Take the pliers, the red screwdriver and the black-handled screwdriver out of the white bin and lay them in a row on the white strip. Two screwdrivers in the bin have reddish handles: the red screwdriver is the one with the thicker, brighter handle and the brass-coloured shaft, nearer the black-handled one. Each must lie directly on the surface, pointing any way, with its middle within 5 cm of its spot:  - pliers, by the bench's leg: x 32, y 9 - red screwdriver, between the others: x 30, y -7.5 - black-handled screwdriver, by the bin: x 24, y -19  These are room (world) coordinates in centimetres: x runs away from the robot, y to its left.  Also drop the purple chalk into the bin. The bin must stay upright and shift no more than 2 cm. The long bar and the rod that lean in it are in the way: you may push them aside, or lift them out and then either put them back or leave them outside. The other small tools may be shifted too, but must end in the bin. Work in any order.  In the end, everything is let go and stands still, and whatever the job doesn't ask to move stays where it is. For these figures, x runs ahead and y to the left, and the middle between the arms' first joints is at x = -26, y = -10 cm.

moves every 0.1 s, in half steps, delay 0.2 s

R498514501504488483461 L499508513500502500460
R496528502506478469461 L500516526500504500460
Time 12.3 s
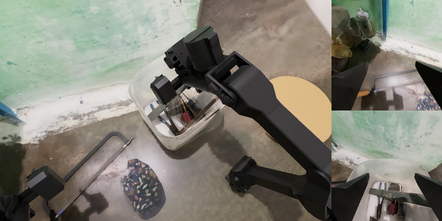C569 R503626327447562558575502566086 L415627254451563560578502562086

R494552502511458445477 L502536560500508500464
R493566503514442431500 L501552584500510500485
R496570500512430425507 L501564604499512498505
R498568494509428429500 L501564608499512498500
R501564491507424434500 L500564611499512498500
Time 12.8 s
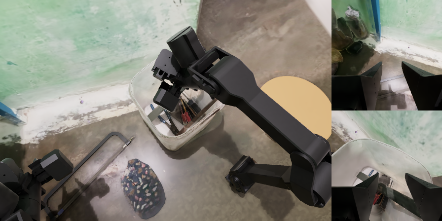C569 R501639328461580544536469588047 L416638271456564563583502556034

R503562488505420437500 L502564612500514500500
R508558483502418443500 L502566610500514500500
R507554480498416444500 L500566611500512500500
R507540486498438460500 L501564613500512500500
R507528491497458473500 L503562614500514500500
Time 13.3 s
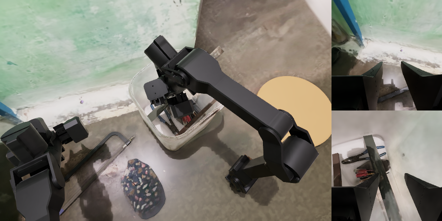C569 R502655323484596525454470584047 L416655298463565566588502547033

R503512497498482490500 L502564612500514500500
R499504498498494496500 L501560608500514500500
L497558589500510500500
L496556571500508500500
L491554554
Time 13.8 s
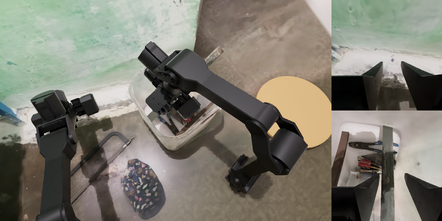C569 R503659321491597521436479574047 L417672325471566569593502537033

L488554544
L490558537
L486558534
L489544524
L492528517
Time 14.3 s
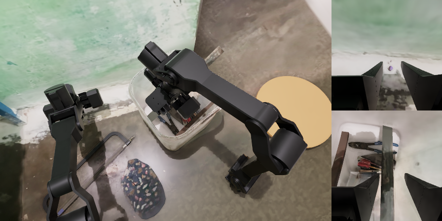C569 R502659321491597521436478574047 L414688335472566570593502535033

L497510508
hold
hold
hold
hold
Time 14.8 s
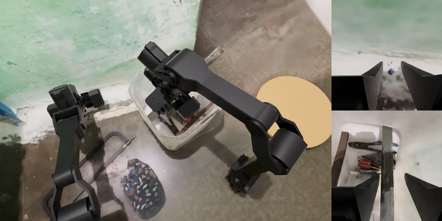C569 R502659321491597521436478574047 L414692337472566570593502535033

hold
R499502498 L500504500502508499495
R500506500 L502508499502516499495
R498510501 L499508498500518500500
R500510500 L499510498500518500500
R501510497 L502510499500516500500
R501510497 L502510499500514500500
R500510500 L499508498501512502500
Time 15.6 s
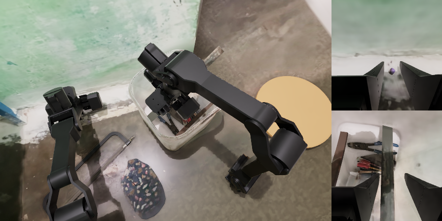C569 R502660321491597521436478574047 L414693338483565574598501522028

R500508500 L500506500503512501500
R499510498 L501510497500512500500
R499510498 L501510497500512500500
R499508498 L499508498500506500500
R500510500 L499506498
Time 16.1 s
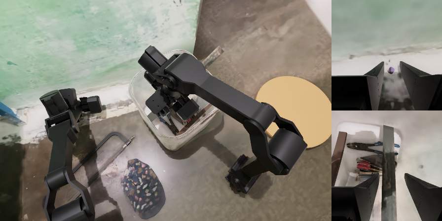C569 R502663321491597521436478574047 L415695337491565575599501512028

R500510500 L500504500
R500510500 L500508500
R500510500 L497508499
R500508500 L500506500
R501510497 L500504500
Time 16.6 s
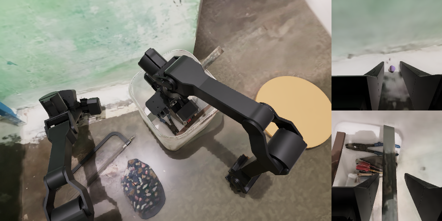C569 R502665321491597521436478574047 L415697337491565576599501511028

R501510497 L500504500
R499512498 L500506500
R499510498 L499506498
R500510500 L500506500
R502512499 L499506498
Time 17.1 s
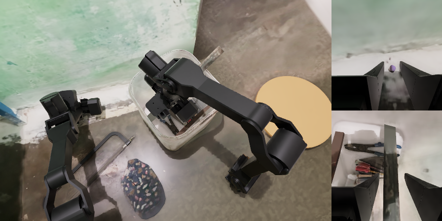C569 R502667321491597521436478574047 L415698337491565576599501511028

R500512500502502499500 L500504500
R499512498 L499506498
R499510498 L499504498
R500504500 L499510498
L500510500
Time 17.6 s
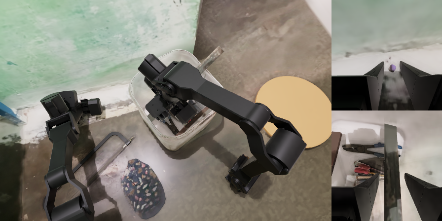C569 R502669321491597522436478574047 L415698337491564576599501511028

L499510498
L500500500
hold
hold
hold
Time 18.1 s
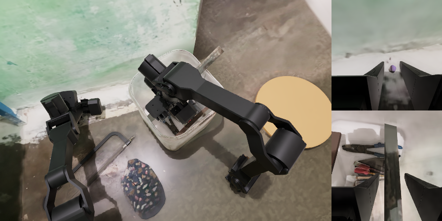C569 R502669321491597522436478574047 L414698338491564576599501511028

R500500500500500500460 L499504498500500500472
R500498500500500500460 L500502500500500500472
R501500502500500500467 L500504500500500500487
R499498503500500500473 L500502500500500500492
R500498500500500500473 L499504498500500500492
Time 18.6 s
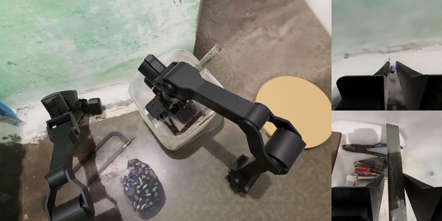C569 R502669321491597522436478574028 L415698338491564577599501511009

R500500500501502502473 L500500500500500500492
hold
hold
hold
hold
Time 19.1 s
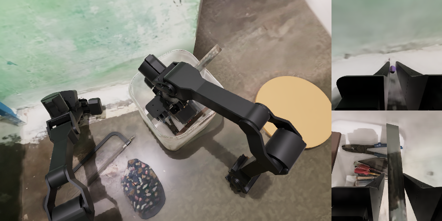C569 R502669321491597522436478574028 L415698338491564577599501511009

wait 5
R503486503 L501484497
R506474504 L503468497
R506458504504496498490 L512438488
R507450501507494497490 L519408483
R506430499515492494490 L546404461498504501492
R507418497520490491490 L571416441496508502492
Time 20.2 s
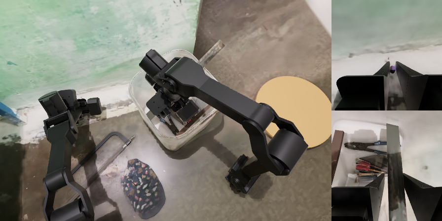C569 R503662322492597523435477573028 L417689335491565575599501511009

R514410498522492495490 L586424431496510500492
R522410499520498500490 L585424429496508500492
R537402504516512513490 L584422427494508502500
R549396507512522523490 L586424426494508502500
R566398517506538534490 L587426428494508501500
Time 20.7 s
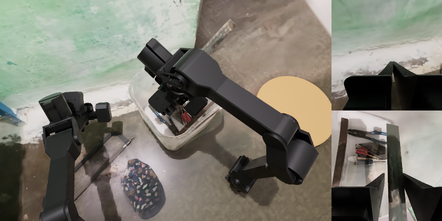C569 R507641321492592538433467566028 L436670319496569572600501504000

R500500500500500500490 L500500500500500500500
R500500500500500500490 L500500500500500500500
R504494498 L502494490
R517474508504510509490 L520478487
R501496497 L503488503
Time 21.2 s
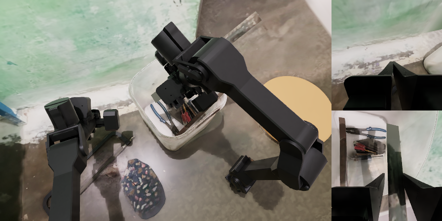C569 R514630323487590542447458574028 L445664311498573569600502501000

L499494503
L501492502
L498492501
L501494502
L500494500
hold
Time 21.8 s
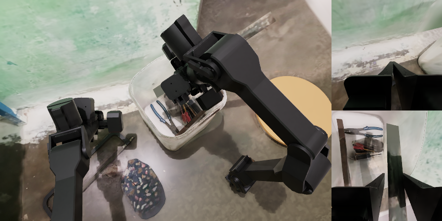C569 R514630323487590543447457573028 L445663311498571570600502501000

hold
hold
hold
R511492506495508509490 L492512506493496499534
R524482511493516518490 L482520510488490497534
R553464523487538540490 L475536517478484494527
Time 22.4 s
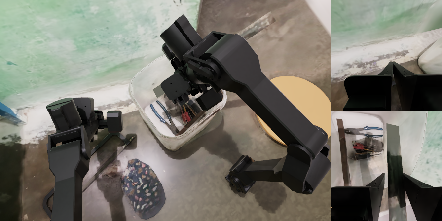C569 R514630324486590542448457574028 L445663312498572570600502502007

R574448529483554557490 L466544523473480494505
R591446544482566564490 L463550525469478494500
R594452551482568564490 L462550523469478494500
R598478567480568554490 L465550524471478493500
R597502574478562544490 L462552523471478493500
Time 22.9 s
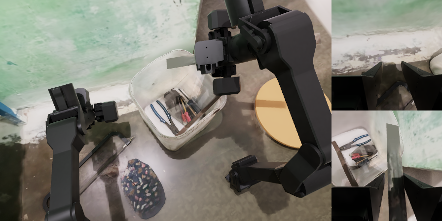C569 R533618333466584542509458590028 L436675316491586550598499518034

R586536578474546526490 L469548520479484496500
R579558577474534516490 L477546517486490497500
R565576576476520506490 L485548515493496499500
R558584575477510501490 L488546514
R546590576480502500490 L493538509
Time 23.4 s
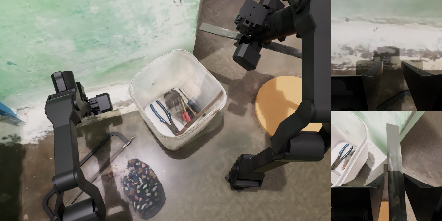C569 R555628352464585539551483584028 L429687320489593534595500530034

R541592576485500500490 L494530507
R537596576488496498490 L497516503
R532598575490494498490 L498508501
R530598574495492498490
R528600575499492498490
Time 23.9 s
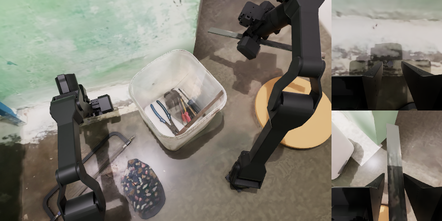C569 R565652371464590526550495586028 L428693321489593534595500530034

R527596573503490497490
R522596571505490496490
R517580556506492498490
R515568539504494498490
R507556521
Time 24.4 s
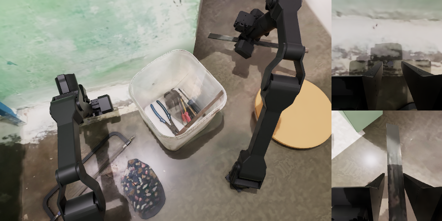C569 R571677388464590525543493590028 L428693321489593534595500530034

R503554507
R500556500
R502554499
R501544502
R500536500
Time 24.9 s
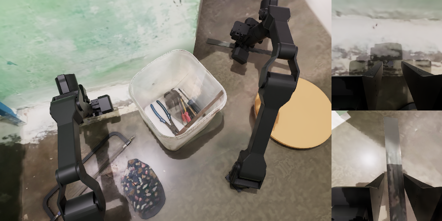C569 R572691390464590525542491590027 L428693321489594534595500530034

R500518500500500500474
R500506500500500500475
R500498500501500502476
R500500500500500500476
hold
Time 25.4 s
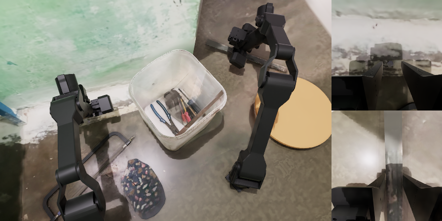C569 R572695390464590525542492590024 L428693321489594534595500530034

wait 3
R500500500500500500522 L498504501500480500500
R500500500500500500522 L500508500503462501500
R500500500500500500521 L496512500505446502500
L496516500507440501500
R502492495 L494516501505452502493
R506476493 L496520500503466501493
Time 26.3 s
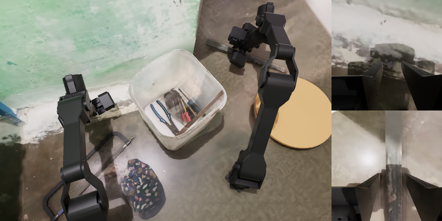C569 R572695391464590525542491590046 L427696321477592530581501559034

R512450488 L497520499501486502500
R517430484 L498518501502494499500
R511420480505500496500 L500512500
R500418480508500494500
R495426483508498492500 L500500500500500500474
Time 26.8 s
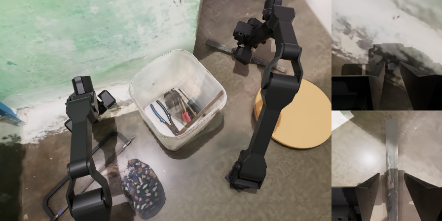C569 R575682388465590526542490590046 L427700321472592528571500571026

R495432483506498493500 L500500500500500500474
R495452489505500496500 L496490502501500502488
R497470493 L497496499500500500491
R498488496 L500496500500500500491
L499500498500500500491
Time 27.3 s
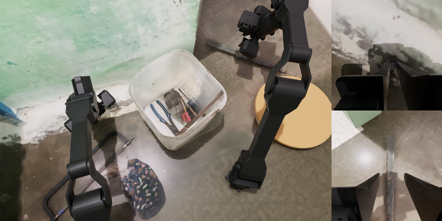C569 R573667385468590531541484590046 L427700320472592527571501571010

hold
hold
hold
hold
R492488492499502498500 L497482497
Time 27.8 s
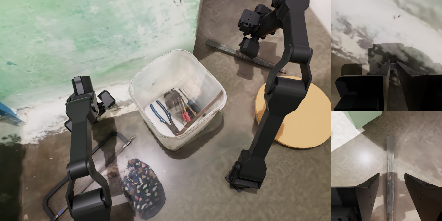C569 R573667384468590531541484590046 L427700320472592527571501571010

R484480483497504499500 L498464496
R474470474496506500500 L499430487
R470462470495508498500 L500402480501502502491
R465458465495508498500 L520396465503510501491
R465458465496508500500 L541404454505518502491
R468460466496506500500 L562420443505526502491
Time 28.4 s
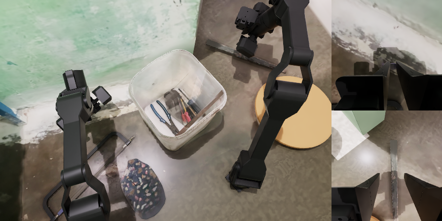C569 R567659379472591530545485588046 L427681316472592529572501569010

R467460464496506500500 L575426437506530504491
R467460464497508499500 L581428435506532504491
R467460464499508498500 L581426435508532503491
R468460466499506498500 L579426436508530503491
R467462464500506500500 L580428433506530504491
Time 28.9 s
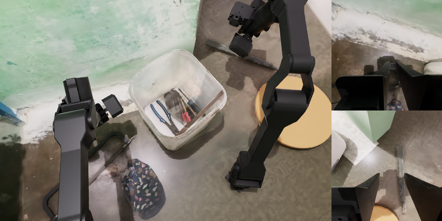C569 R559648370475592530551487585046 L445661302478589540587499549010

R467462464 L579428436506530504491
R465464463502506499500 L578426434508532503491
R465464463 L581428435507532501491
R466466460502506499500 L580428433506532504491
R466464460 L576434448506530504491
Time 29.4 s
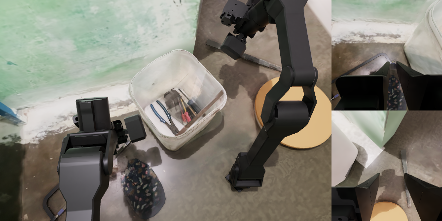C569 R551638361477592532555485582046 L465642286489585551597499524010

R466466460503504501500 L569438464508528503491
R470476470 L558454493507524501491
R479482476503502501500 L552468515505522502491
R491492489 L541484550505520502491
R496498495 L533498573503518503491
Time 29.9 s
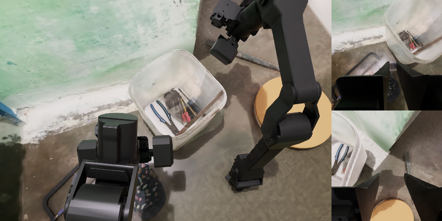C569 R543630353477591534557484581046 L482628281500582557600500501010

L525510598503514503491
L520516613504512500491
L515518607504510500491
L512516595503510501491
L508510564503506501491
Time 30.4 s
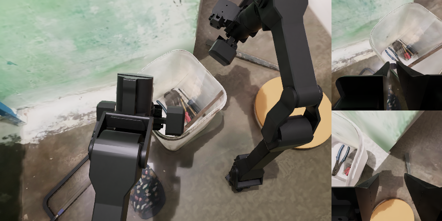C569 R543630353478591535557483580046 L488631304506581559599501488010

L504506540500504500491
L502504519
L501500506
hold
hold
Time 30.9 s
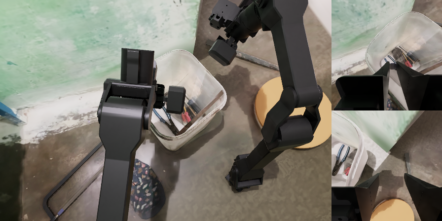C569 R543630353478591535557483580046 L489633314507581559599502485010

hold
R500500500500498500468 L502500499500500500517
R501500502500500500468 L500500500500500500517
R500498500500500500483 L500500500501500502516
hold
R492494491 L499494483
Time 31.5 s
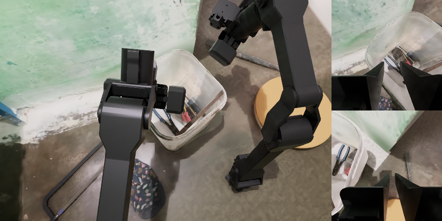C569 R543630353478591535557483580012 L490633314508581559599502485028

R481488480 L495486467
R463478459503500501500 L477484442502494499500
R448472444 L462482423503490501500
R440480436502496499500 L428490418507478501500
R437488434502494499500 L399498422510468502500
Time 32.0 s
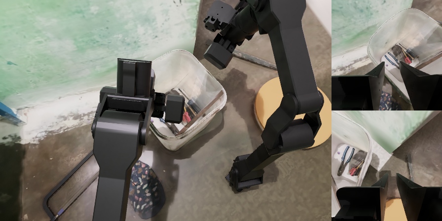C569 R536626346477590536557482580015 L486630303506580560599502488026

R439498433499490498500 L384504423510462502500
R439504433497490497500 L384504423511462504500
R439512435496488495500 L386500423511462504500
R437514434497486497500 L384500422511460504500
R443514438498486496500 L384500422511462504500
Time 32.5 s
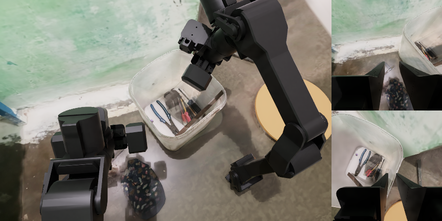C569 R520625329476591533549482585015 L458628284484574566598505518026

R447514442498486496500 L385502421512462503500
R463512459499490498500 L388500422512462502500
R477508473499494498500 L388500422510464502500
R491504489 L404500433510468502500
R497500497 L419500443508474503500
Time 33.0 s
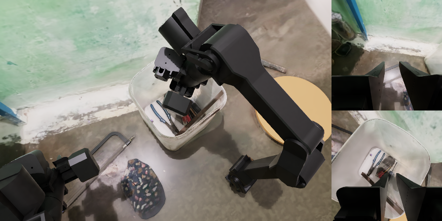C569 R508628317475592530540482590015 L428628263461567563586503550026

L447500464505484502500
L466500477503490501500
L487502490
L496500495
hold
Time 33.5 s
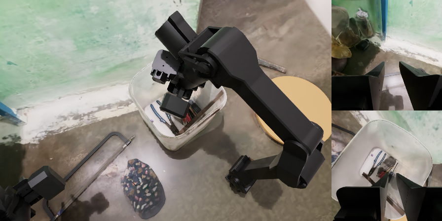C569 R508628316475592530540481590015 L415627254451564559578502563026

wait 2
R499516498494504501500
R497532497488508503500
R495574493475520502500
R489604490463530505500
R489612490462534503500
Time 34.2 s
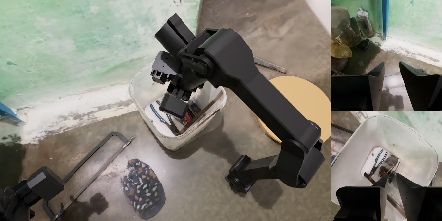C569 R508633316476594526544487589015 L415627254451564560578502562026

R490604491465530504500
R492592492471528504500
R494588492473526503500
R496584491477524501500
R499584492477526501500
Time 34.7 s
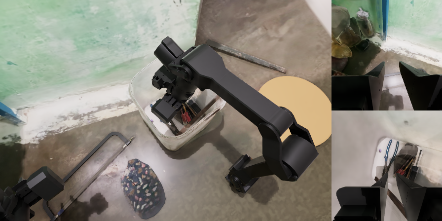C569 R506661314477597503568513572015 L415627254451564560578502562026

R497582493478524501500
R497584493480522500500
R499580494484522498500
R499576494485522500500
R500556496489516500500
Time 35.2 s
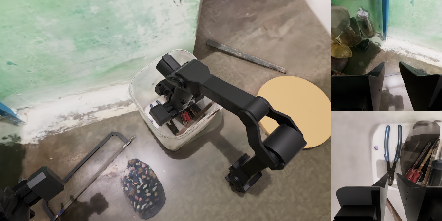C569 R506682312477597491581524554015 L415627254451564560578502562026

R502538495493510499500
R501518497
R502506499
hold
hold
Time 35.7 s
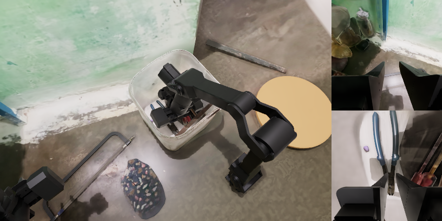C569 R507690311477597488585526545015 L415627254451564560578502562026

R498504501500504500500
R496506502500506500500
R497508503500508500500
R499510503500508500500
R498510505499508498500
R498506505501506497500
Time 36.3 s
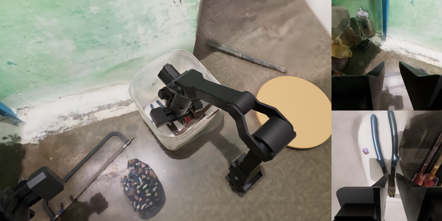C569 R506692312476597490587526541015 L415627254451564560578502562026

R500506500
R500506500
R501508502
R500508500
R500510500
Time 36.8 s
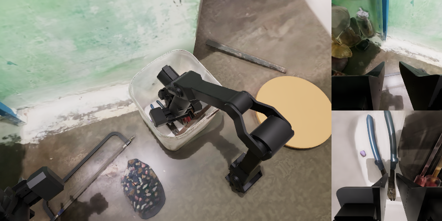C569 R506693312477597491589525539015 L415627254451564560578502562026

R500508500501498502500
R500508500500494500500
R499510498500492500500
R497508499500492500500
R499508498500494500500
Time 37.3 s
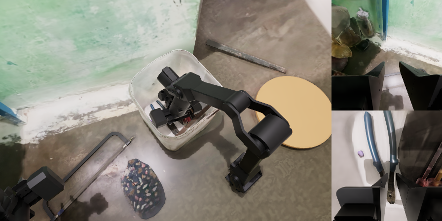C569 R506695312477597490588525541015 L415627254451564560578502562026

R499508498500494500500
R500504500500496500485
R500502500500500500485
R500502500500500500490
R502502499499500498491
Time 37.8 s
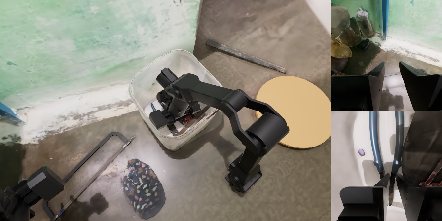C569 R505696312476597489585526545009 L415627254451564560578502562026

R502502499500500500491
hold
hold
hold
hold
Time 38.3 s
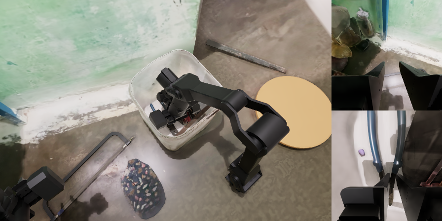C569 R505696312476596489585526545009 L415627254451564560578502562026

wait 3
R502488499
R503472501
R502454506508488499491
R503442507515478500491
R505434511523464499492
R506432513529458496492
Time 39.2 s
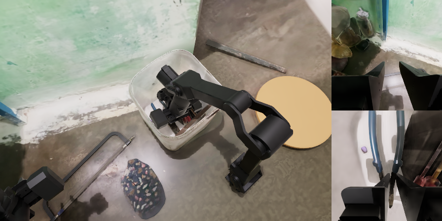C569 R506691312479597490584523549008 L415627254451564560578502562026

R504426514531456496493
R504424515532456497493
R503418516533460497493
R499412518533464497493
R501404513532476497493
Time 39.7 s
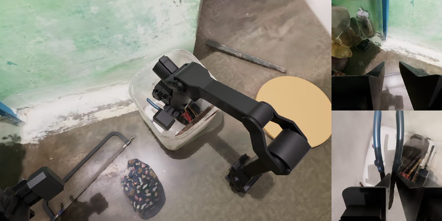C569 R507672315483598508557504582007 L415627254451564560578502562026

R506398508530484500493
R514390498524502505493
R521384489520516511493
R509370485520530526493
R491362489520536537493
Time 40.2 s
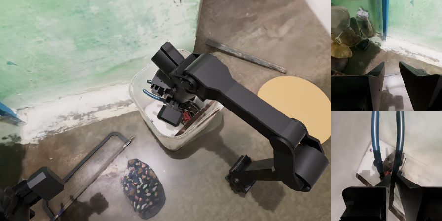C569 R510646316481594528551485585007 L415627254451564560578502562026

R459376485516534541493
R434396478507528541493
R400430471502516534493
R378450470502506530493
R367480470499502524493
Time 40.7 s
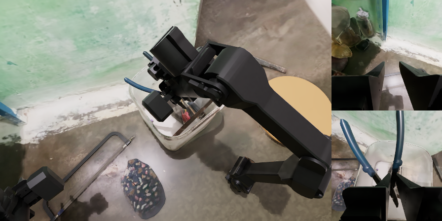C569 R498619311464582545574496567007 L415627254451564560578502562026

R363498470496500521493
R368522472497500514493
R371538473498500512493
R376552475499500509493
R380562475501498506493
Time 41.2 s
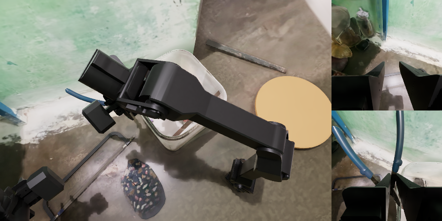C569 R465623304453576544574507567007 L415627254451564560578502562026

R387570479502498506493
R388574478505498507493
R391576479506498508493
R393578479505498511493
R395580478506498513493
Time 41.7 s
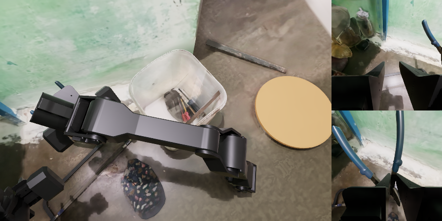C569 R436643299449574545572507569007 L415627254451564560578502562026

R395580480506498515493
R400580480506498519493
R402576479505498522493
R422570486504500515493
R441560495503500512493
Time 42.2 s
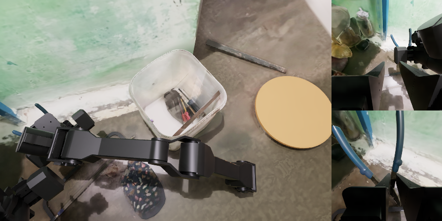C569 R411666293440565547569513571007 L415627254451564560578502562026

R458556503501500506493
R465552511
R470542515
R474532520
R476524519
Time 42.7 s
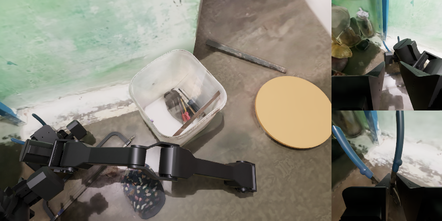C569 R401683294438563548569514571007 L415627254451564560578502562026

R478528516
R486528513
R491526508
R495514504
R497508503
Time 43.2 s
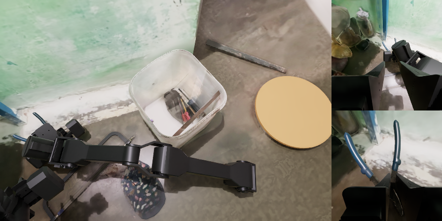C569 R397688297437561548569516571007 L415627254451564560578502562026

R499504503
R500506500
hold
hold
R500506500
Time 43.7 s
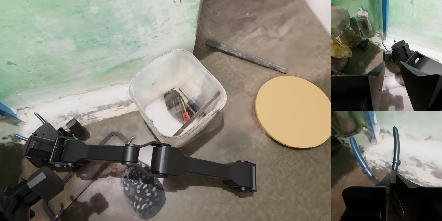C569 R396690298437561548569516571007 L415627254451564560578502562026

R501508502
R499512503
R499512503
R500514500
R501512502
R498508501
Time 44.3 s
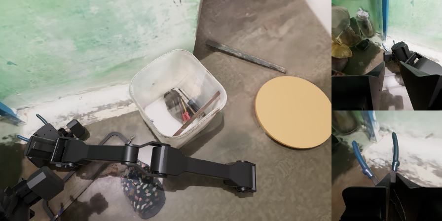C569 R396692298437561548569516571007 L415627254451564560578502562026

R499512503
R499506503
R498506501
R498508501
R498502501
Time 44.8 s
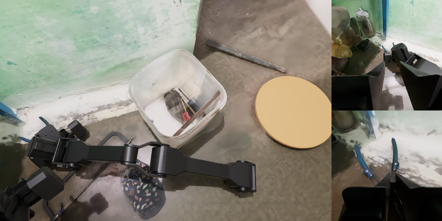C569 R396694298437561548569516571007 L415627254451564560578502562026

hold
R500500500
R500500500
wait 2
R500500500500500500514
R500498500500500500513
R500504500500500500512
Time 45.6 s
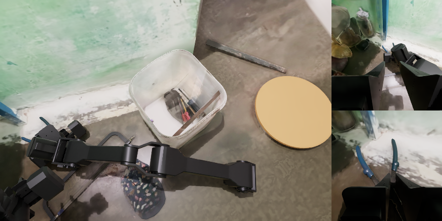C569 R396694298437561548569515571008 L415627254451564560578502562026

hold
hold
hold
hold
hold
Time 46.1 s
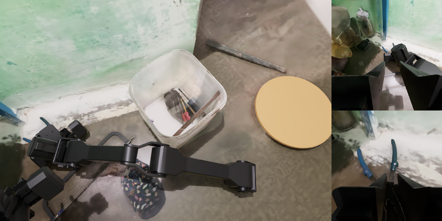C569 R396695298437561548569515571020 L415627254451564560578502562026

hold
R507484495
R515468489
R528448484501498497500
R539432483502498495500
R566416487504494489500
R588410488508492483500
R597402498506488484500
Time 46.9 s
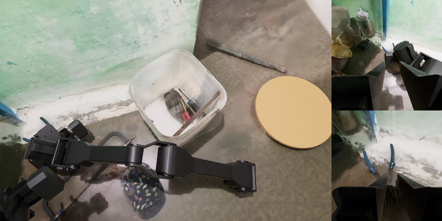C569 R405682294439563547568512572020 L415627254451564560578502562026

R596400507504486485500
R599402518500486485500
R598404521498484486500
R600410529498484486500
R600410535498486486500
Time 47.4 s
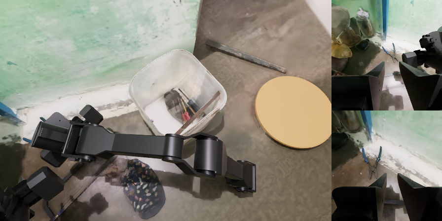C569 R429656297443571542560502580020 L415627254451564560578502562026

R602414541500488485500
R604418545502488484500
R608426545506488482500
R613432545509488481500
R620446546513490479500
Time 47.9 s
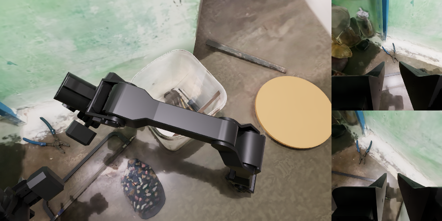C569 R454635307449578535550494586020 L415627254451564560578502562026

R625460549511490476500
R625494549509492470500
R626520546507494465500
R614560538498504464500
R604584534492514466500
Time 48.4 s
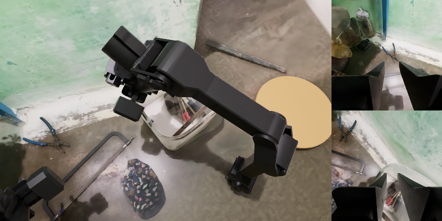C569 R485629318465586537540477589020 L415627254451564560578502562026

R581594526489526474500
R563590519490534482500
R544584512491540489500
R535582507492546492500
R526578504497550497500
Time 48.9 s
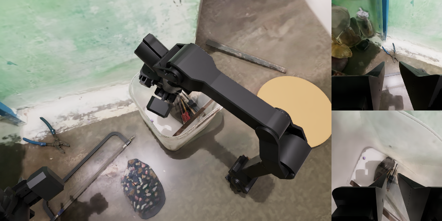C569 R505651324492594534553475581020 L415627254451564560578502562026

R522580499498552496500
R518582497502558499500
R518584497504564500500
R519578498507566501500
R520568502507566501500
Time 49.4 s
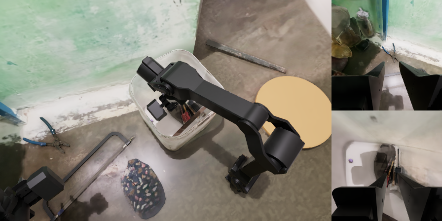C569 R511671324511594534584474547020 L415627254451564560578502562026

R521560504509564501500
R524556505508562499500
R520540507508548499500
R517530504506536498500
R507514501504518498500
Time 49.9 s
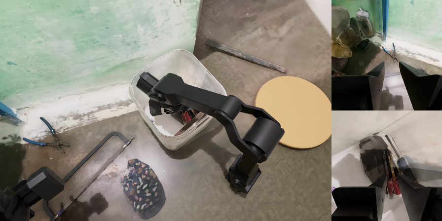C569 R517686324529591530596472495020 L415627254451564560578502562026

R503504501
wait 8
R503504501
R503506501
R504508500
R505508502499502498500
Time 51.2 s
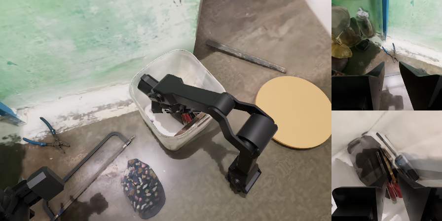C569 R518688324531590530595471488020 L415627254451564560578502562026

R507506501
R505504502
R502508499
R500510500
R500510500
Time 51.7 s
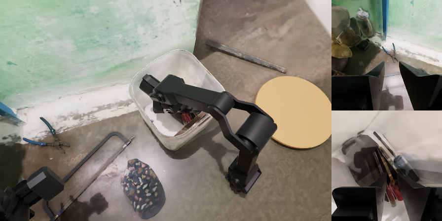C569 R520689325533590529595470487020 L415627254451564560578502562026

R500508500
R498506501500500500494
R500508500498500501494
R500510500
R499508498
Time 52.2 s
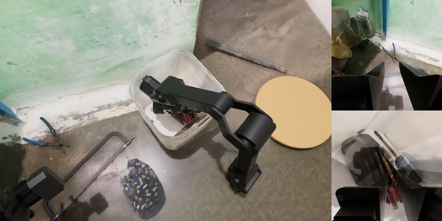C569 R520691325532590529595470487013 L415627254451564560578502562026

R501506497499500498485
R499502498500500500485
R499502498500500500493
hold
hold
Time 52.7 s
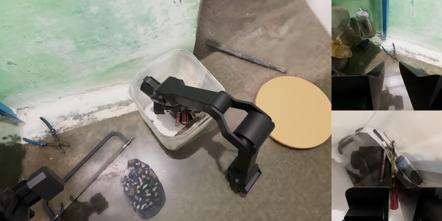C569 R520692325533590529594470487003 L415627254451564560578502562026

hold
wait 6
R500488500
R500476500
R494464501498492501497
R490456502498484501497
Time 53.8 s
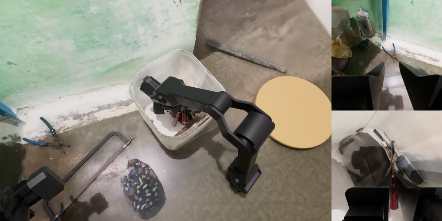C569 R519691324532590529595470487003 L415627254451564560578502562026

R480452504497468503497
R472448506498458505497
R471440504501454506497
R473432503501454506497
R478422501503460507497
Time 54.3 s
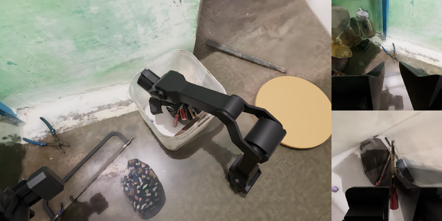C569 R514679325521592533595473514003 L415627254451564560578502562026

R483418501504466509497
R487414499507474512497
R488412497507478512497
R488416492509482511497
R485418489510484513497
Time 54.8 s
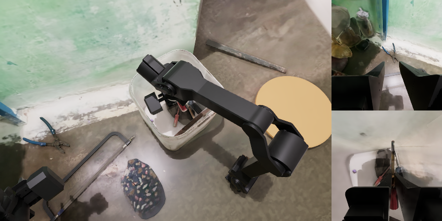C569 R509659325502592540590481539003 L415627254451564560578502562026

R475416482510484513497
R468410477511484515497
R451402467512482519497
R435394460512482523497
R413402459510488528497
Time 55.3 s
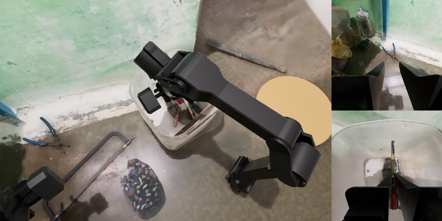C569 R502638320485587546585488551003 L415627254451564560578502562026

R400416460508492529497
R385450465506498528497
R376474470503504527497
R374512480500514526497
R374532486499520524497
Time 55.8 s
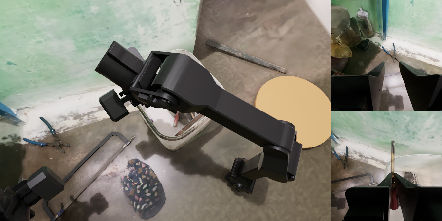C569 R475622310462578550583505556003 L415627254451564560578502562026

R381558497495526524497
R388570502491530525497
R403588513489528524497
R417600520487524521497
R434610528487518514497
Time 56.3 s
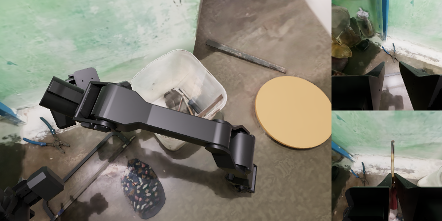C569 R446638309458572555590525535003 L415627254451564560578502562026

R443616533486516513497
R453618538482512514497
R456620539480508515497
R462616538480508515497
R465608535480506515497
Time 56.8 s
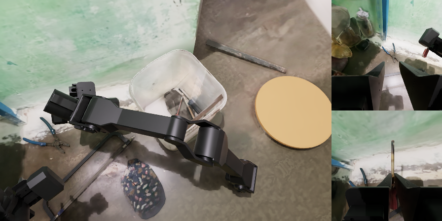C569 R433668317456575550589540519003 L415627254451564560578502562026

R474584526485506511497
R481564517490504507497
R490544511
R494534507
R500526504
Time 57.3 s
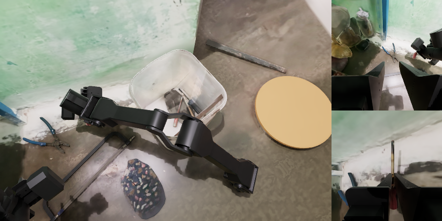C569 R427690322452577543587548510003 L415627254451564560578502562026

R502524504
R499512503
R501506502
hold
R503504501
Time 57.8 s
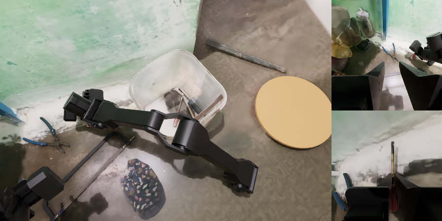C569 R427693323451576543586550510003 L415627254451564560578502562026

hold
R503504501
hold
R503504501
hold
R502502499500500500514
R500502500500500500510
R501502502500500500508
R496490502499500503495
R495490498
R496490502
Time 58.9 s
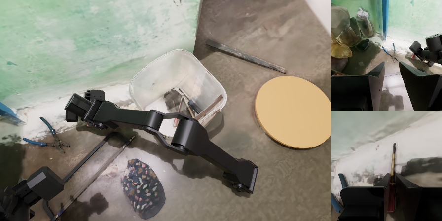C569 R428695323452577543587549510012 L415627254451564560578502562026

R498496501
hold
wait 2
R508484492
R515472489
R523450482504500498500
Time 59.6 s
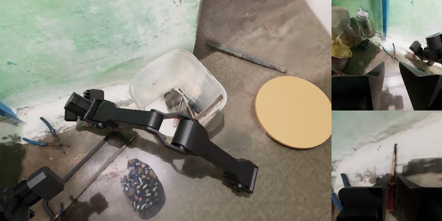C569 R428694323452576543587549510012 L415627254451564560578502562026

R524434475507498495500
R523404466514496492487
R521382463521494489487
R523370462523492488500
R529368466522492491500
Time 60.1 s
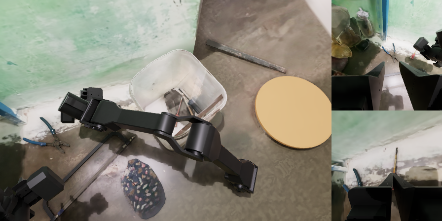C569 R432677317454575547588545515000 L415627254451564560578502562026

R538372471518492492500
R545372474515490494500
R564384486513488490500
R582392499514488487500
R602420519514488481500
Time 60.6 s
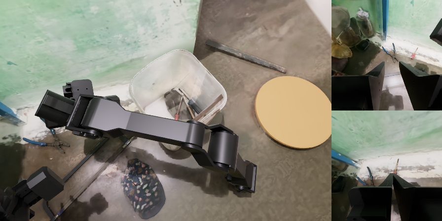C569 R442640309455570555589534530000 L415627254451564560578502562026

R615440534513490475500
R625466547513492470500
R628482550513494468500
R628502554512494467500
R628516554511492465500
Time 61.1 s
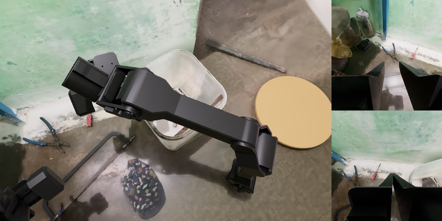C569 R470625318465572560591511541000 L415627254451564560578502562026

R621538553508488462500
R615558549505488461500
R591580539502484460500
R572592530501480456500
R545598518498476460500
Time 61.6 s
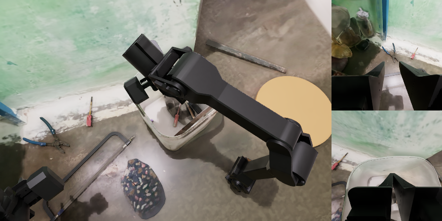C569 R499635330483577561585480549000 L415627254451564560578502562026

R531600511495476463500
R514598503495476467500
R508594499494476472500
R503594497492478475500
R501596497489480481500
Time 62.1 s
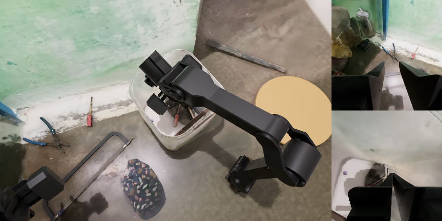C569 R506659332495583556563459566000 L415627254451564560578502562026

R498596496489482485500
R500594496488486488500
R503572501494478485500
R505554507498472486500
R508532514505462481500
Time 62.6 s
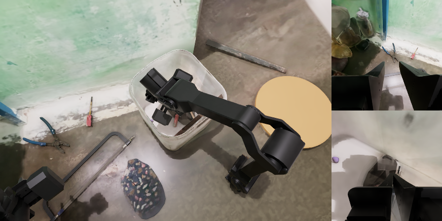C569 R506682331498588547545458579000 L415627254451564560578502562026

R513524516508456477500
R520514511508454473500
R525508509508454473500
R528504505502454475500
R527504502496452476500
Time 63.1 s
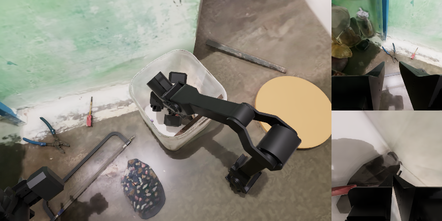C569 R509687334497586550505450586000 L415627254451564560578502562026

R521502498492454477500
R517504493489454481500
R523508497493462473500
R531510506499470463500
R529510512504480463500
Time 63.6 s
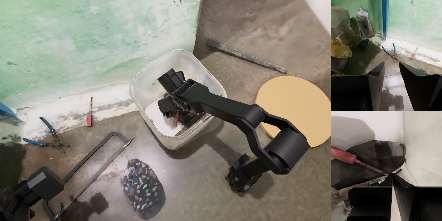C569 R514688333495590543462459583000 L415627254451564560578502562026

R524508511506486469500
R513506505504494483500
R505504502501498493500
R503500501
hold
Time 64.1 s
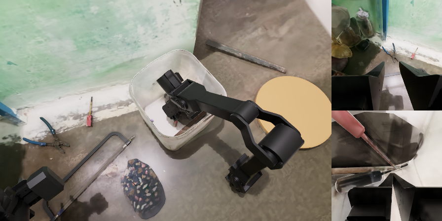C569 R519690335509588546445466576000 L415627254451564560578502562026

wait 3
R500504500498498496500
R501508502496496495500
R501508502495494493500
R503510501494494492500
R501510502498496494500
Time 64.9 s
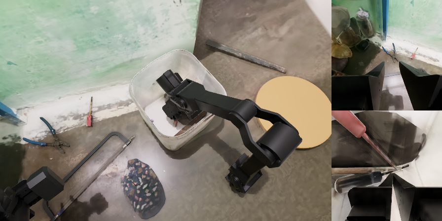C569 R519691335511589544443469576000 L415627254451564560578502562026

R501510502501498497500
R503508501
R498508501503496497500
R496508500505494496500
R500500500500500500500
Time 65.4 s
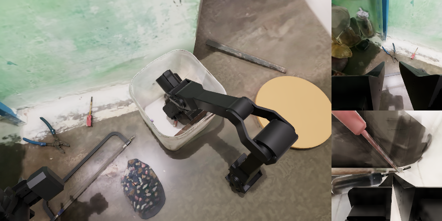C569 R520693336512588545440470575000 L415627254451564560578502562026

R500500500500500500500
hold
hold
hold
hold
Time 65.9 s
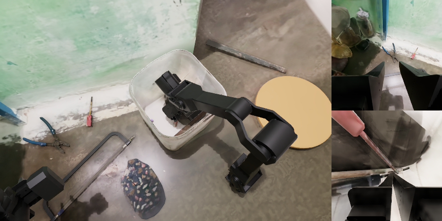C569 R519693336512588547439469573000 L415627254451564560578502562026

R498502496
R494502496500496500500
R496502495
R496502495
R493502494
R492502492
R493502494
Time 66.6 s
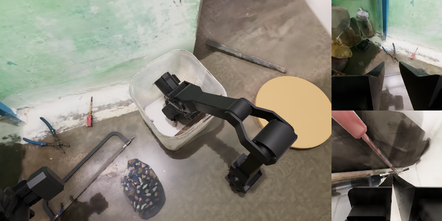C569 R518693335512587547438469572000 L415627254451564560578502562026

R493504494498498501500
R491502495
R491500495
R494500496
R501500502
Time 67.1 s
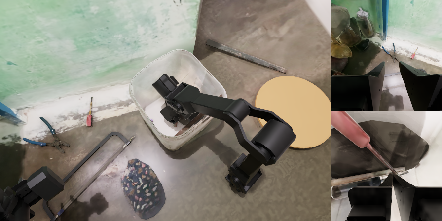C569 R516693334511588547437470572000 L415627254451564560578502562026

R504500505501498502500
R504498505
R505498507502500499500
R507498506
R507498506
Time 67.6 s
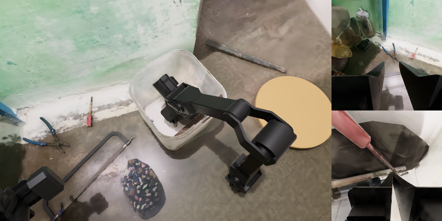C569 R517693334510588547437470571000 L415627254451564560578502562026

R507498506
R505498507
R505500507
R504500505503502501500
R501502502503500501500
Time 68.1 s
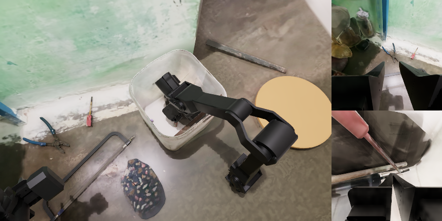C569 R519693336511587547437469571000 L415627254451564560578502562026

R497504499
R496504500502496499500
R496504500
R497506499
R499506498
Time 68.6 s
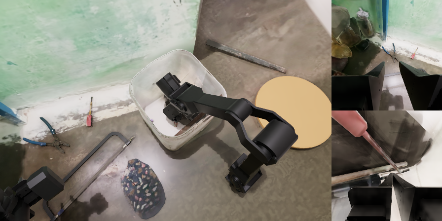C569 R518694336510587549436468570000 L415627254451564560578502562026

R500506500
R500506500
R500500500
hold
hold
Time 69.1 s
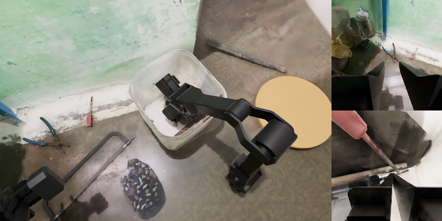C569 R518694336510586550436468569000 L415627254451564560578502562026

hold
hold
R500504500
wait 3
R499504498
R497504499
R499504498
R498504496
R497504497
R498504496
R498504496
R497504497
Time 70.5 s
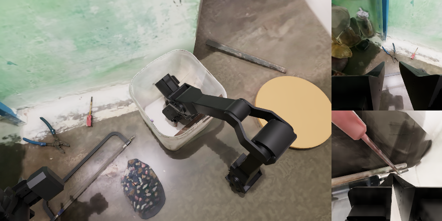C569 R518694336511586550436468569000 L415627254451564560578502562026

R497504497
R497504497
R496506495
R496504495
R496506495
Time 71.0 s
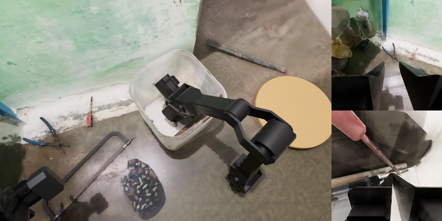C569 R518694336512586551436468570000 L415627254451564560578502562026

R495506493
R492506492
R491504493
R491504493
R492506491
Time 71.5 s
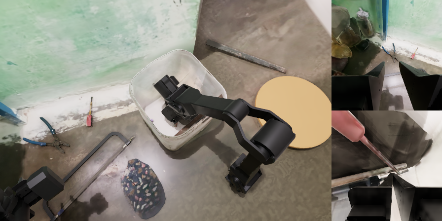C569 R518694336512585551436467570000 L415627254451564560578502562026

R494504492
R493504494
R496506495
R496506495
R500500500500500500500
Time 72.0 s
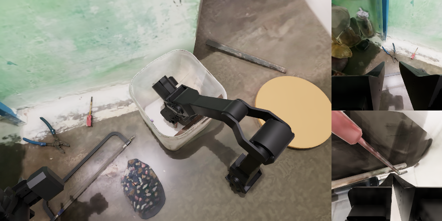C569 R517694336512585551436467570000 L415627254451564560578502562026

R500500500
R501504497
R498504496
R498504496
R499504498
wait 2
R498502496
R498502496
R498504496
R497504497
R498502496
R496502495494498502500
R492504492490498507500
R490504491489500509500
R491506489491500508500
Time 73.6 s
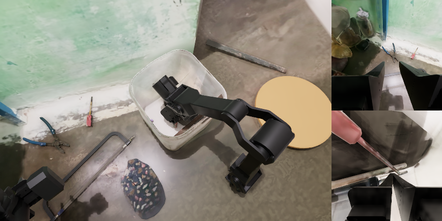C569 R517694335510587549437468571000 L415627254451564560578502562026

R489508485489500509500
R488508481485502511500
R488506477481502512500
R487506471480500515500
R487506469478500516500
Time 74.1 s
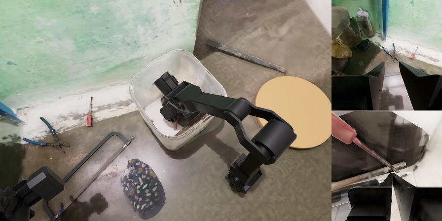C569 R514694333504591541441468574000 L415627254451564560578502562026

R486506467477500517500
R481504467473496518500
R478502468470492522500
R477502471471490523500
R476500475475488522500
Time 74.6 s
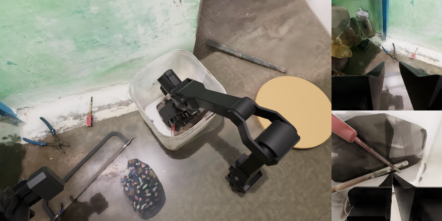C569 R511695326491597523444475579000 L415627254451564560578502562026

R485498485486492513500
R495496493495498504500
R507488506505498496500
R515478515510498493500
R529470527525504476500
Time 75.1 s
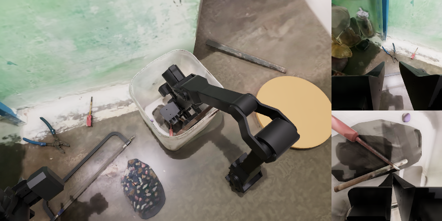C569 R508695322479597509442480579000 L415627254451564560578502562026

R537466536537508460500
R543476540538512457500
R547488543534514463500
R535498535525512476500
R524504525516510487500
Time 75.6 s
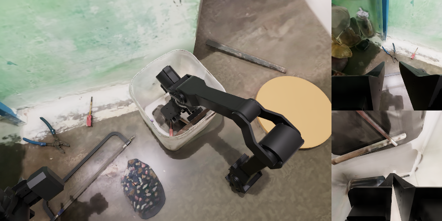C569 R517689331507594534440476576000 L415627254451564560578502562026

R511504510507504495500
R503502503
hold
hold
hold
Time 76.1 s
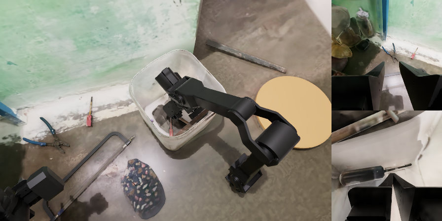C569 R520690334514590541441475577000 L415627254451564560578502562026

hold
R506494493494504496500
R508492488486506493500
R514492483480508485500
R521498478475510478500
R514500487484508483500
R507506495492504491500
R500506500
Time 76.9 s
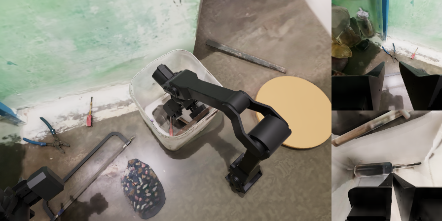C569 R524689330528593525445494583000 L415627254451564560578502562026

hold
hold
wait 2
R501504502
R501510502
R502512499
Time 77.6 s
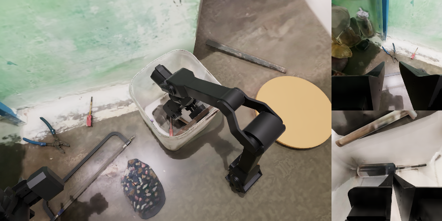C569 R524690330529593524445496583000 L415627254451564560578502562026

R501510497
R496508495498498501500
R495504493498496501500
R494504492496494502500
R492504492496494502500
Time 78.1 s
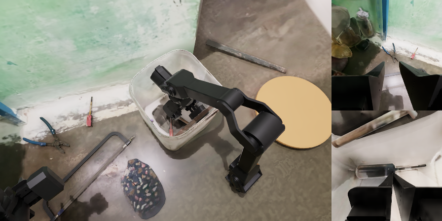C569 R524690330529592526444495583000 L415627254451564560578502562026

R495502493496494502500
R497502493496496502500
R494502492494494502500
R492504492494494502500
R494504496
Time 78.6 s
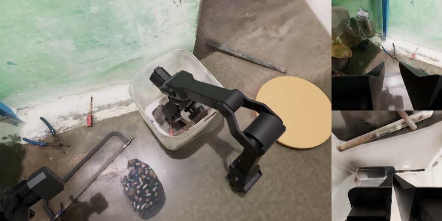C569 R522691329526594524440496580000 L415627254451564560578502562026

R496504495494496502500
R496504495494496502500
R493504494493494503500
R495504493494496502500
R495504493494496502500
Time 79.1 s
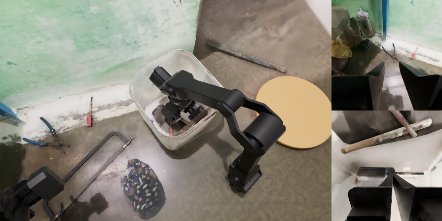C569 R520691328523595521438498578000 L415627254451564560578502562026

R493504494493496505500
R493504494493496505500
R497502497
hold
hold
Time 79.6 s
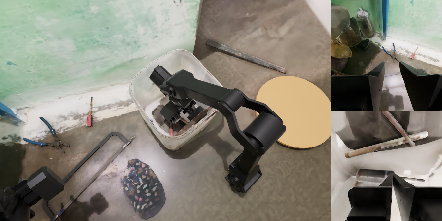C569 R519692326519597517435499576000 L415627254451564560578502562026

R502504499
R500500500
R500500500
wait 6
R496488506507500512500
R490476513514500522500
R502480530529508518500
R513490545540518511500
R517512539537518504500
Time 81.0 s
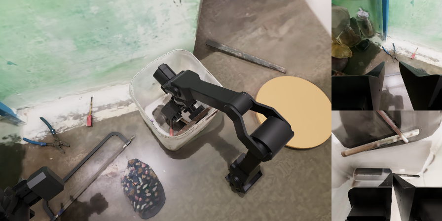C569 R518689329510596525437486576000 L415627254451564560578502562026

R509526527528514503500
R503530512514506503500
R502526504
R493514494496496506500
R485506489491494510500
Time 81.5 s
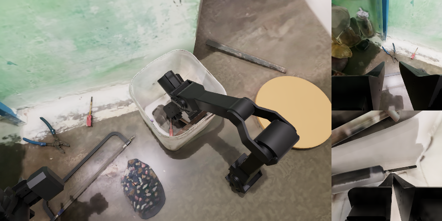C569 R520694335511589544445468577000 L415627254451564560578502562026

R478500483487492514500
R475500482486490517500
R474500481485492520500
R474500481485494522500
R478500483488498518500
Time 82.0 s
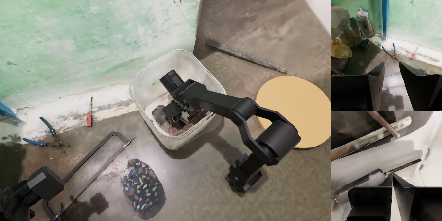C569 R516695332498593535444469577000 L415627254451564560578502562026

R481500486491498515500
R492488497499502509500
R500478504508504503500
R502470510514512503500
R507468512514518503500
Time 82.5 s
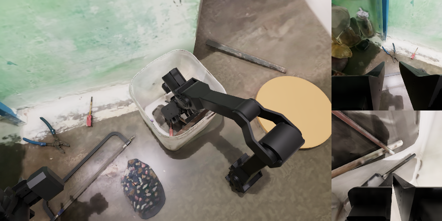C569 R512693330487594531447467578000 L415627254451564560578502562026

R505476511513530505520
R503482512513540510520
R498488510512544512516
R493492509510542513500
R485494506509540516500
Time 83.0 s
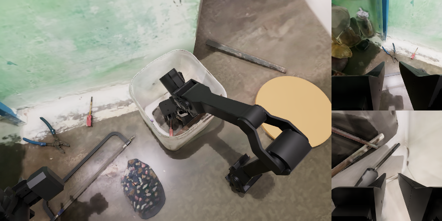C569 R513688333493589545471455585019 L415627254451564560578502562026

R479498502508540518500
R478498499502540521500
R476494495498540525500
R480494493496538526500
R480498489493538525500
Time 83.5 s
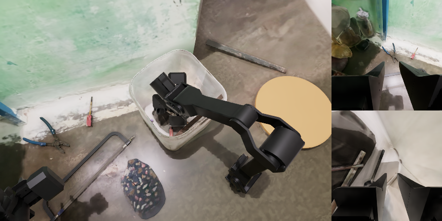C569 R509687334497586550509450586019 L415627254451564560578502562026

R487502484492538521500
R494504481492540517500
R508508479488534503500
R517512478483526492500
R521510482483516486500
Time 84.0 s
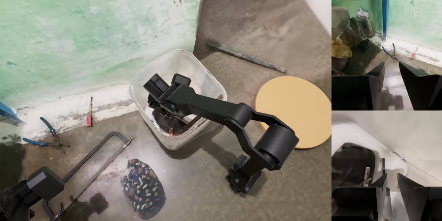C569 R507688330501589546544459580019 L415627254451564560578502562026

R520510485485512485500
R510504493492506492500
hold
hold
hold
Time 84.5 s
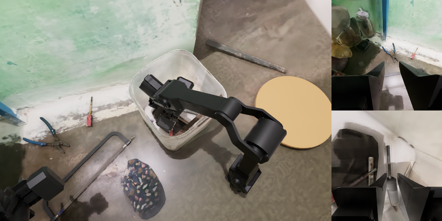C569 R511690327513592536547462580019 L415627254451564560578502562026

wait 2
R500502500
R499506503501500497500
R499506507
R499508507502498499500
R498506505
R499508503
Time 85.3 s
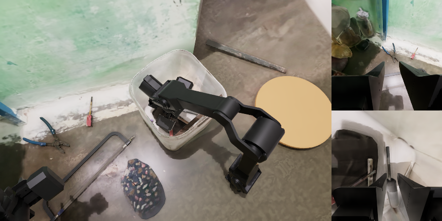C569 R511691328513592537546461580019 L415627254451564560578502562026

R498508501
R501510502
R501510502
R500508500
R500508500
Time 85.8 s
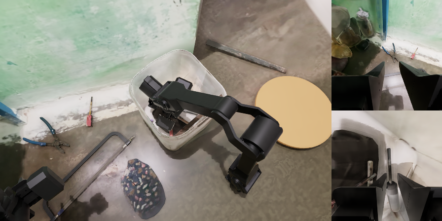C569 R511693328513592537546461580019 L415627254451564560578502562026

R500508500
R500508500501500497495
R500508500501500497495
R500504500500500500483
R500500500501500502487
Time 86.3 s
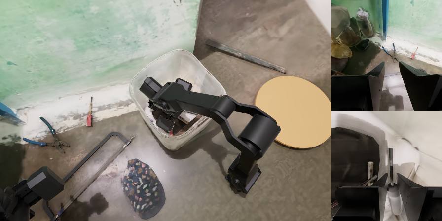C569 R511695328514592538545460580013 L415627254451564560578502562026

hold
hold
hold
hold
hold
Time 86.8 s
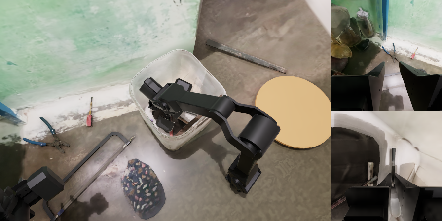C569 R511695328513592538545460580003 L415627254451564560578502562026

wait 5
R500490500
R500476500
R496460502
R496452500500498504497
R490438498499494509497
R489426494501492513497
R486412493504490514497
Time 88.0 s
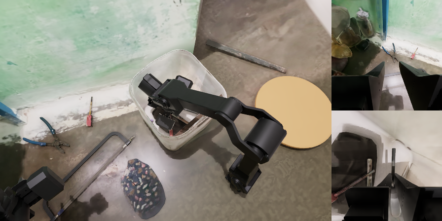C569 R510686328511592537545462581003 L415627254451564560578502562026

R486408488504488514497
R485406489506486513497
R485406491507484512497
R481408491509482511497
R479410492509480511497
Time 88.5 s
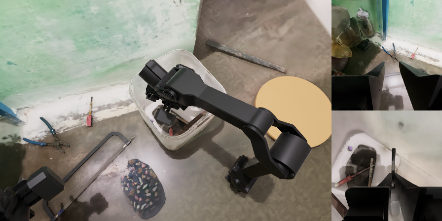C569 R506663325497591541541464584003 L415627254451564560578502562026

R477410492512478508497
R477412492514476507497
R463402494519466505497
R450392495524458501497
R424396500530448494497
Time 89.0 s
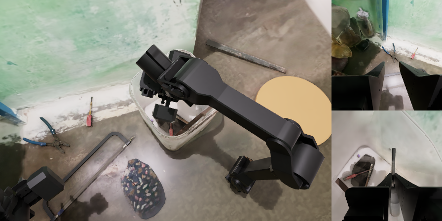C569 R500641323481586547525458587003 L415627254451564560578502562026

R405408508534446488497
R386432514535450485497
R377448518533456486497
R371480518523472497497
R372498522514486507497
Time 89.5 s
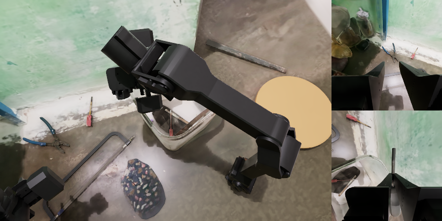C569 R475622325465575557483436575003 L415627254451564560578502562026

R390518517500502515497
R409528511490510522497
R444548507487512510497
R471562504488508497497
R487574501487506486497
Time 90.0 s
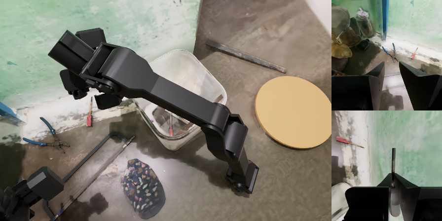C569 R450628328458571557489434575003 L415627254451564560578502562026

R488580498487506484497
R490580498488506483497
R494578496490506482497
R497580497492506482497
R496580495493506483497
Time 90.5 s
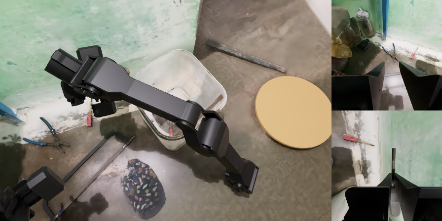C569 R448648328472582550484444581003 L415627254451564560578502562026

R496578500494504487497
R496580502495502489497
R496580502497500493497
R496580502497500493497
R496580502499498494497
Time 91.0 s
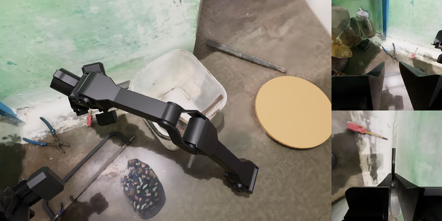C569 R447669327483587547480451585003 L415627254451564560578502562026

R496580502503496497497
R494572502504496498497
R496564502503496497497
R497546503
R498534501
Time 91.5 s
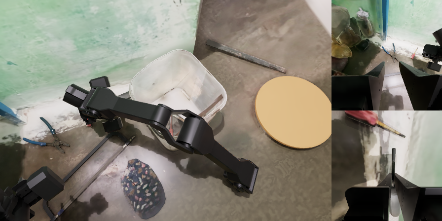C569 R447688328485587547476451584003 L415627254451564560578502562026

R498528501
R498524501
R498514501
hold
hold
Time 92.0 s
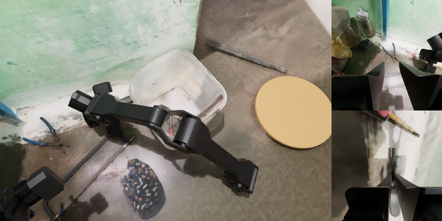C569 R447695328486587547475451584003 L415627254451564560578502562026

hold
R498496501
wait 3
R500498500500500500514
R503500501500500500514
R501500502500500500512
hold
hold
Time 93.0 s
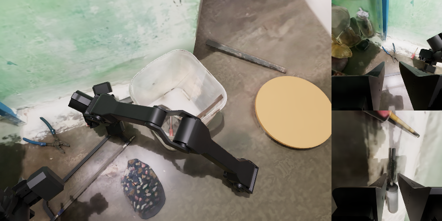C569 R446694328485587547476450583016 L415627254451564560578502562026

hold
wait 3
R499488498500500500505
R498474496500500500505
R493452490494506507521
R487436484490512513518
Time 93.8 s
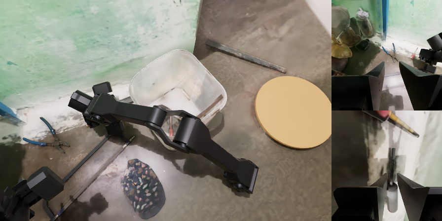C569 R446693327486587547475451583022 L415627254451564560578502562026

R472424471475526533508
R464420461463538546500
R464430461461538545500
R469440468466532538500
R481462480480520524500
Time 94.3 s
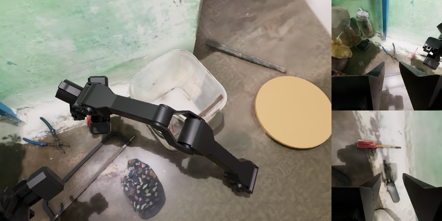C569 R440675321471590533508468594040 L415627254451564560578502562026

R487474486487512516500
R495488493494506507500
R498496496
hold
hold
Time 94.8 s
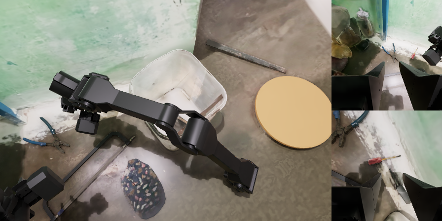C569 R437669318463589528521479595040 L415627254451564560578502562026

hold
hold
hold
hold
hold
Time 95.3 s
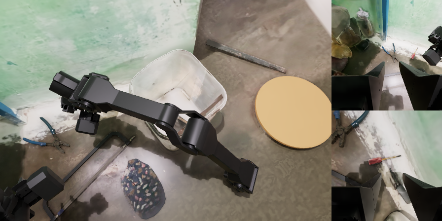C569 R437669318463589528521479595040 L415627254451564560578502562026

hold
hold
hold
hold
hold
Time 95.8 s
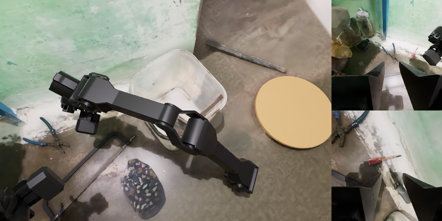C569 R437669318463589528522479595040 L415627254451564560578502562026

hold
hold
hold
hold
hold
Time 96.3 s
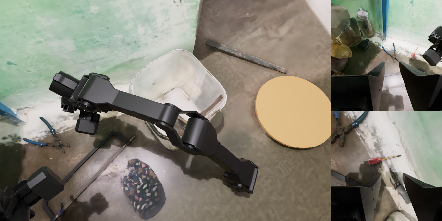C569 R437669318463589528522479595040 L415627254451564560578502562026

done
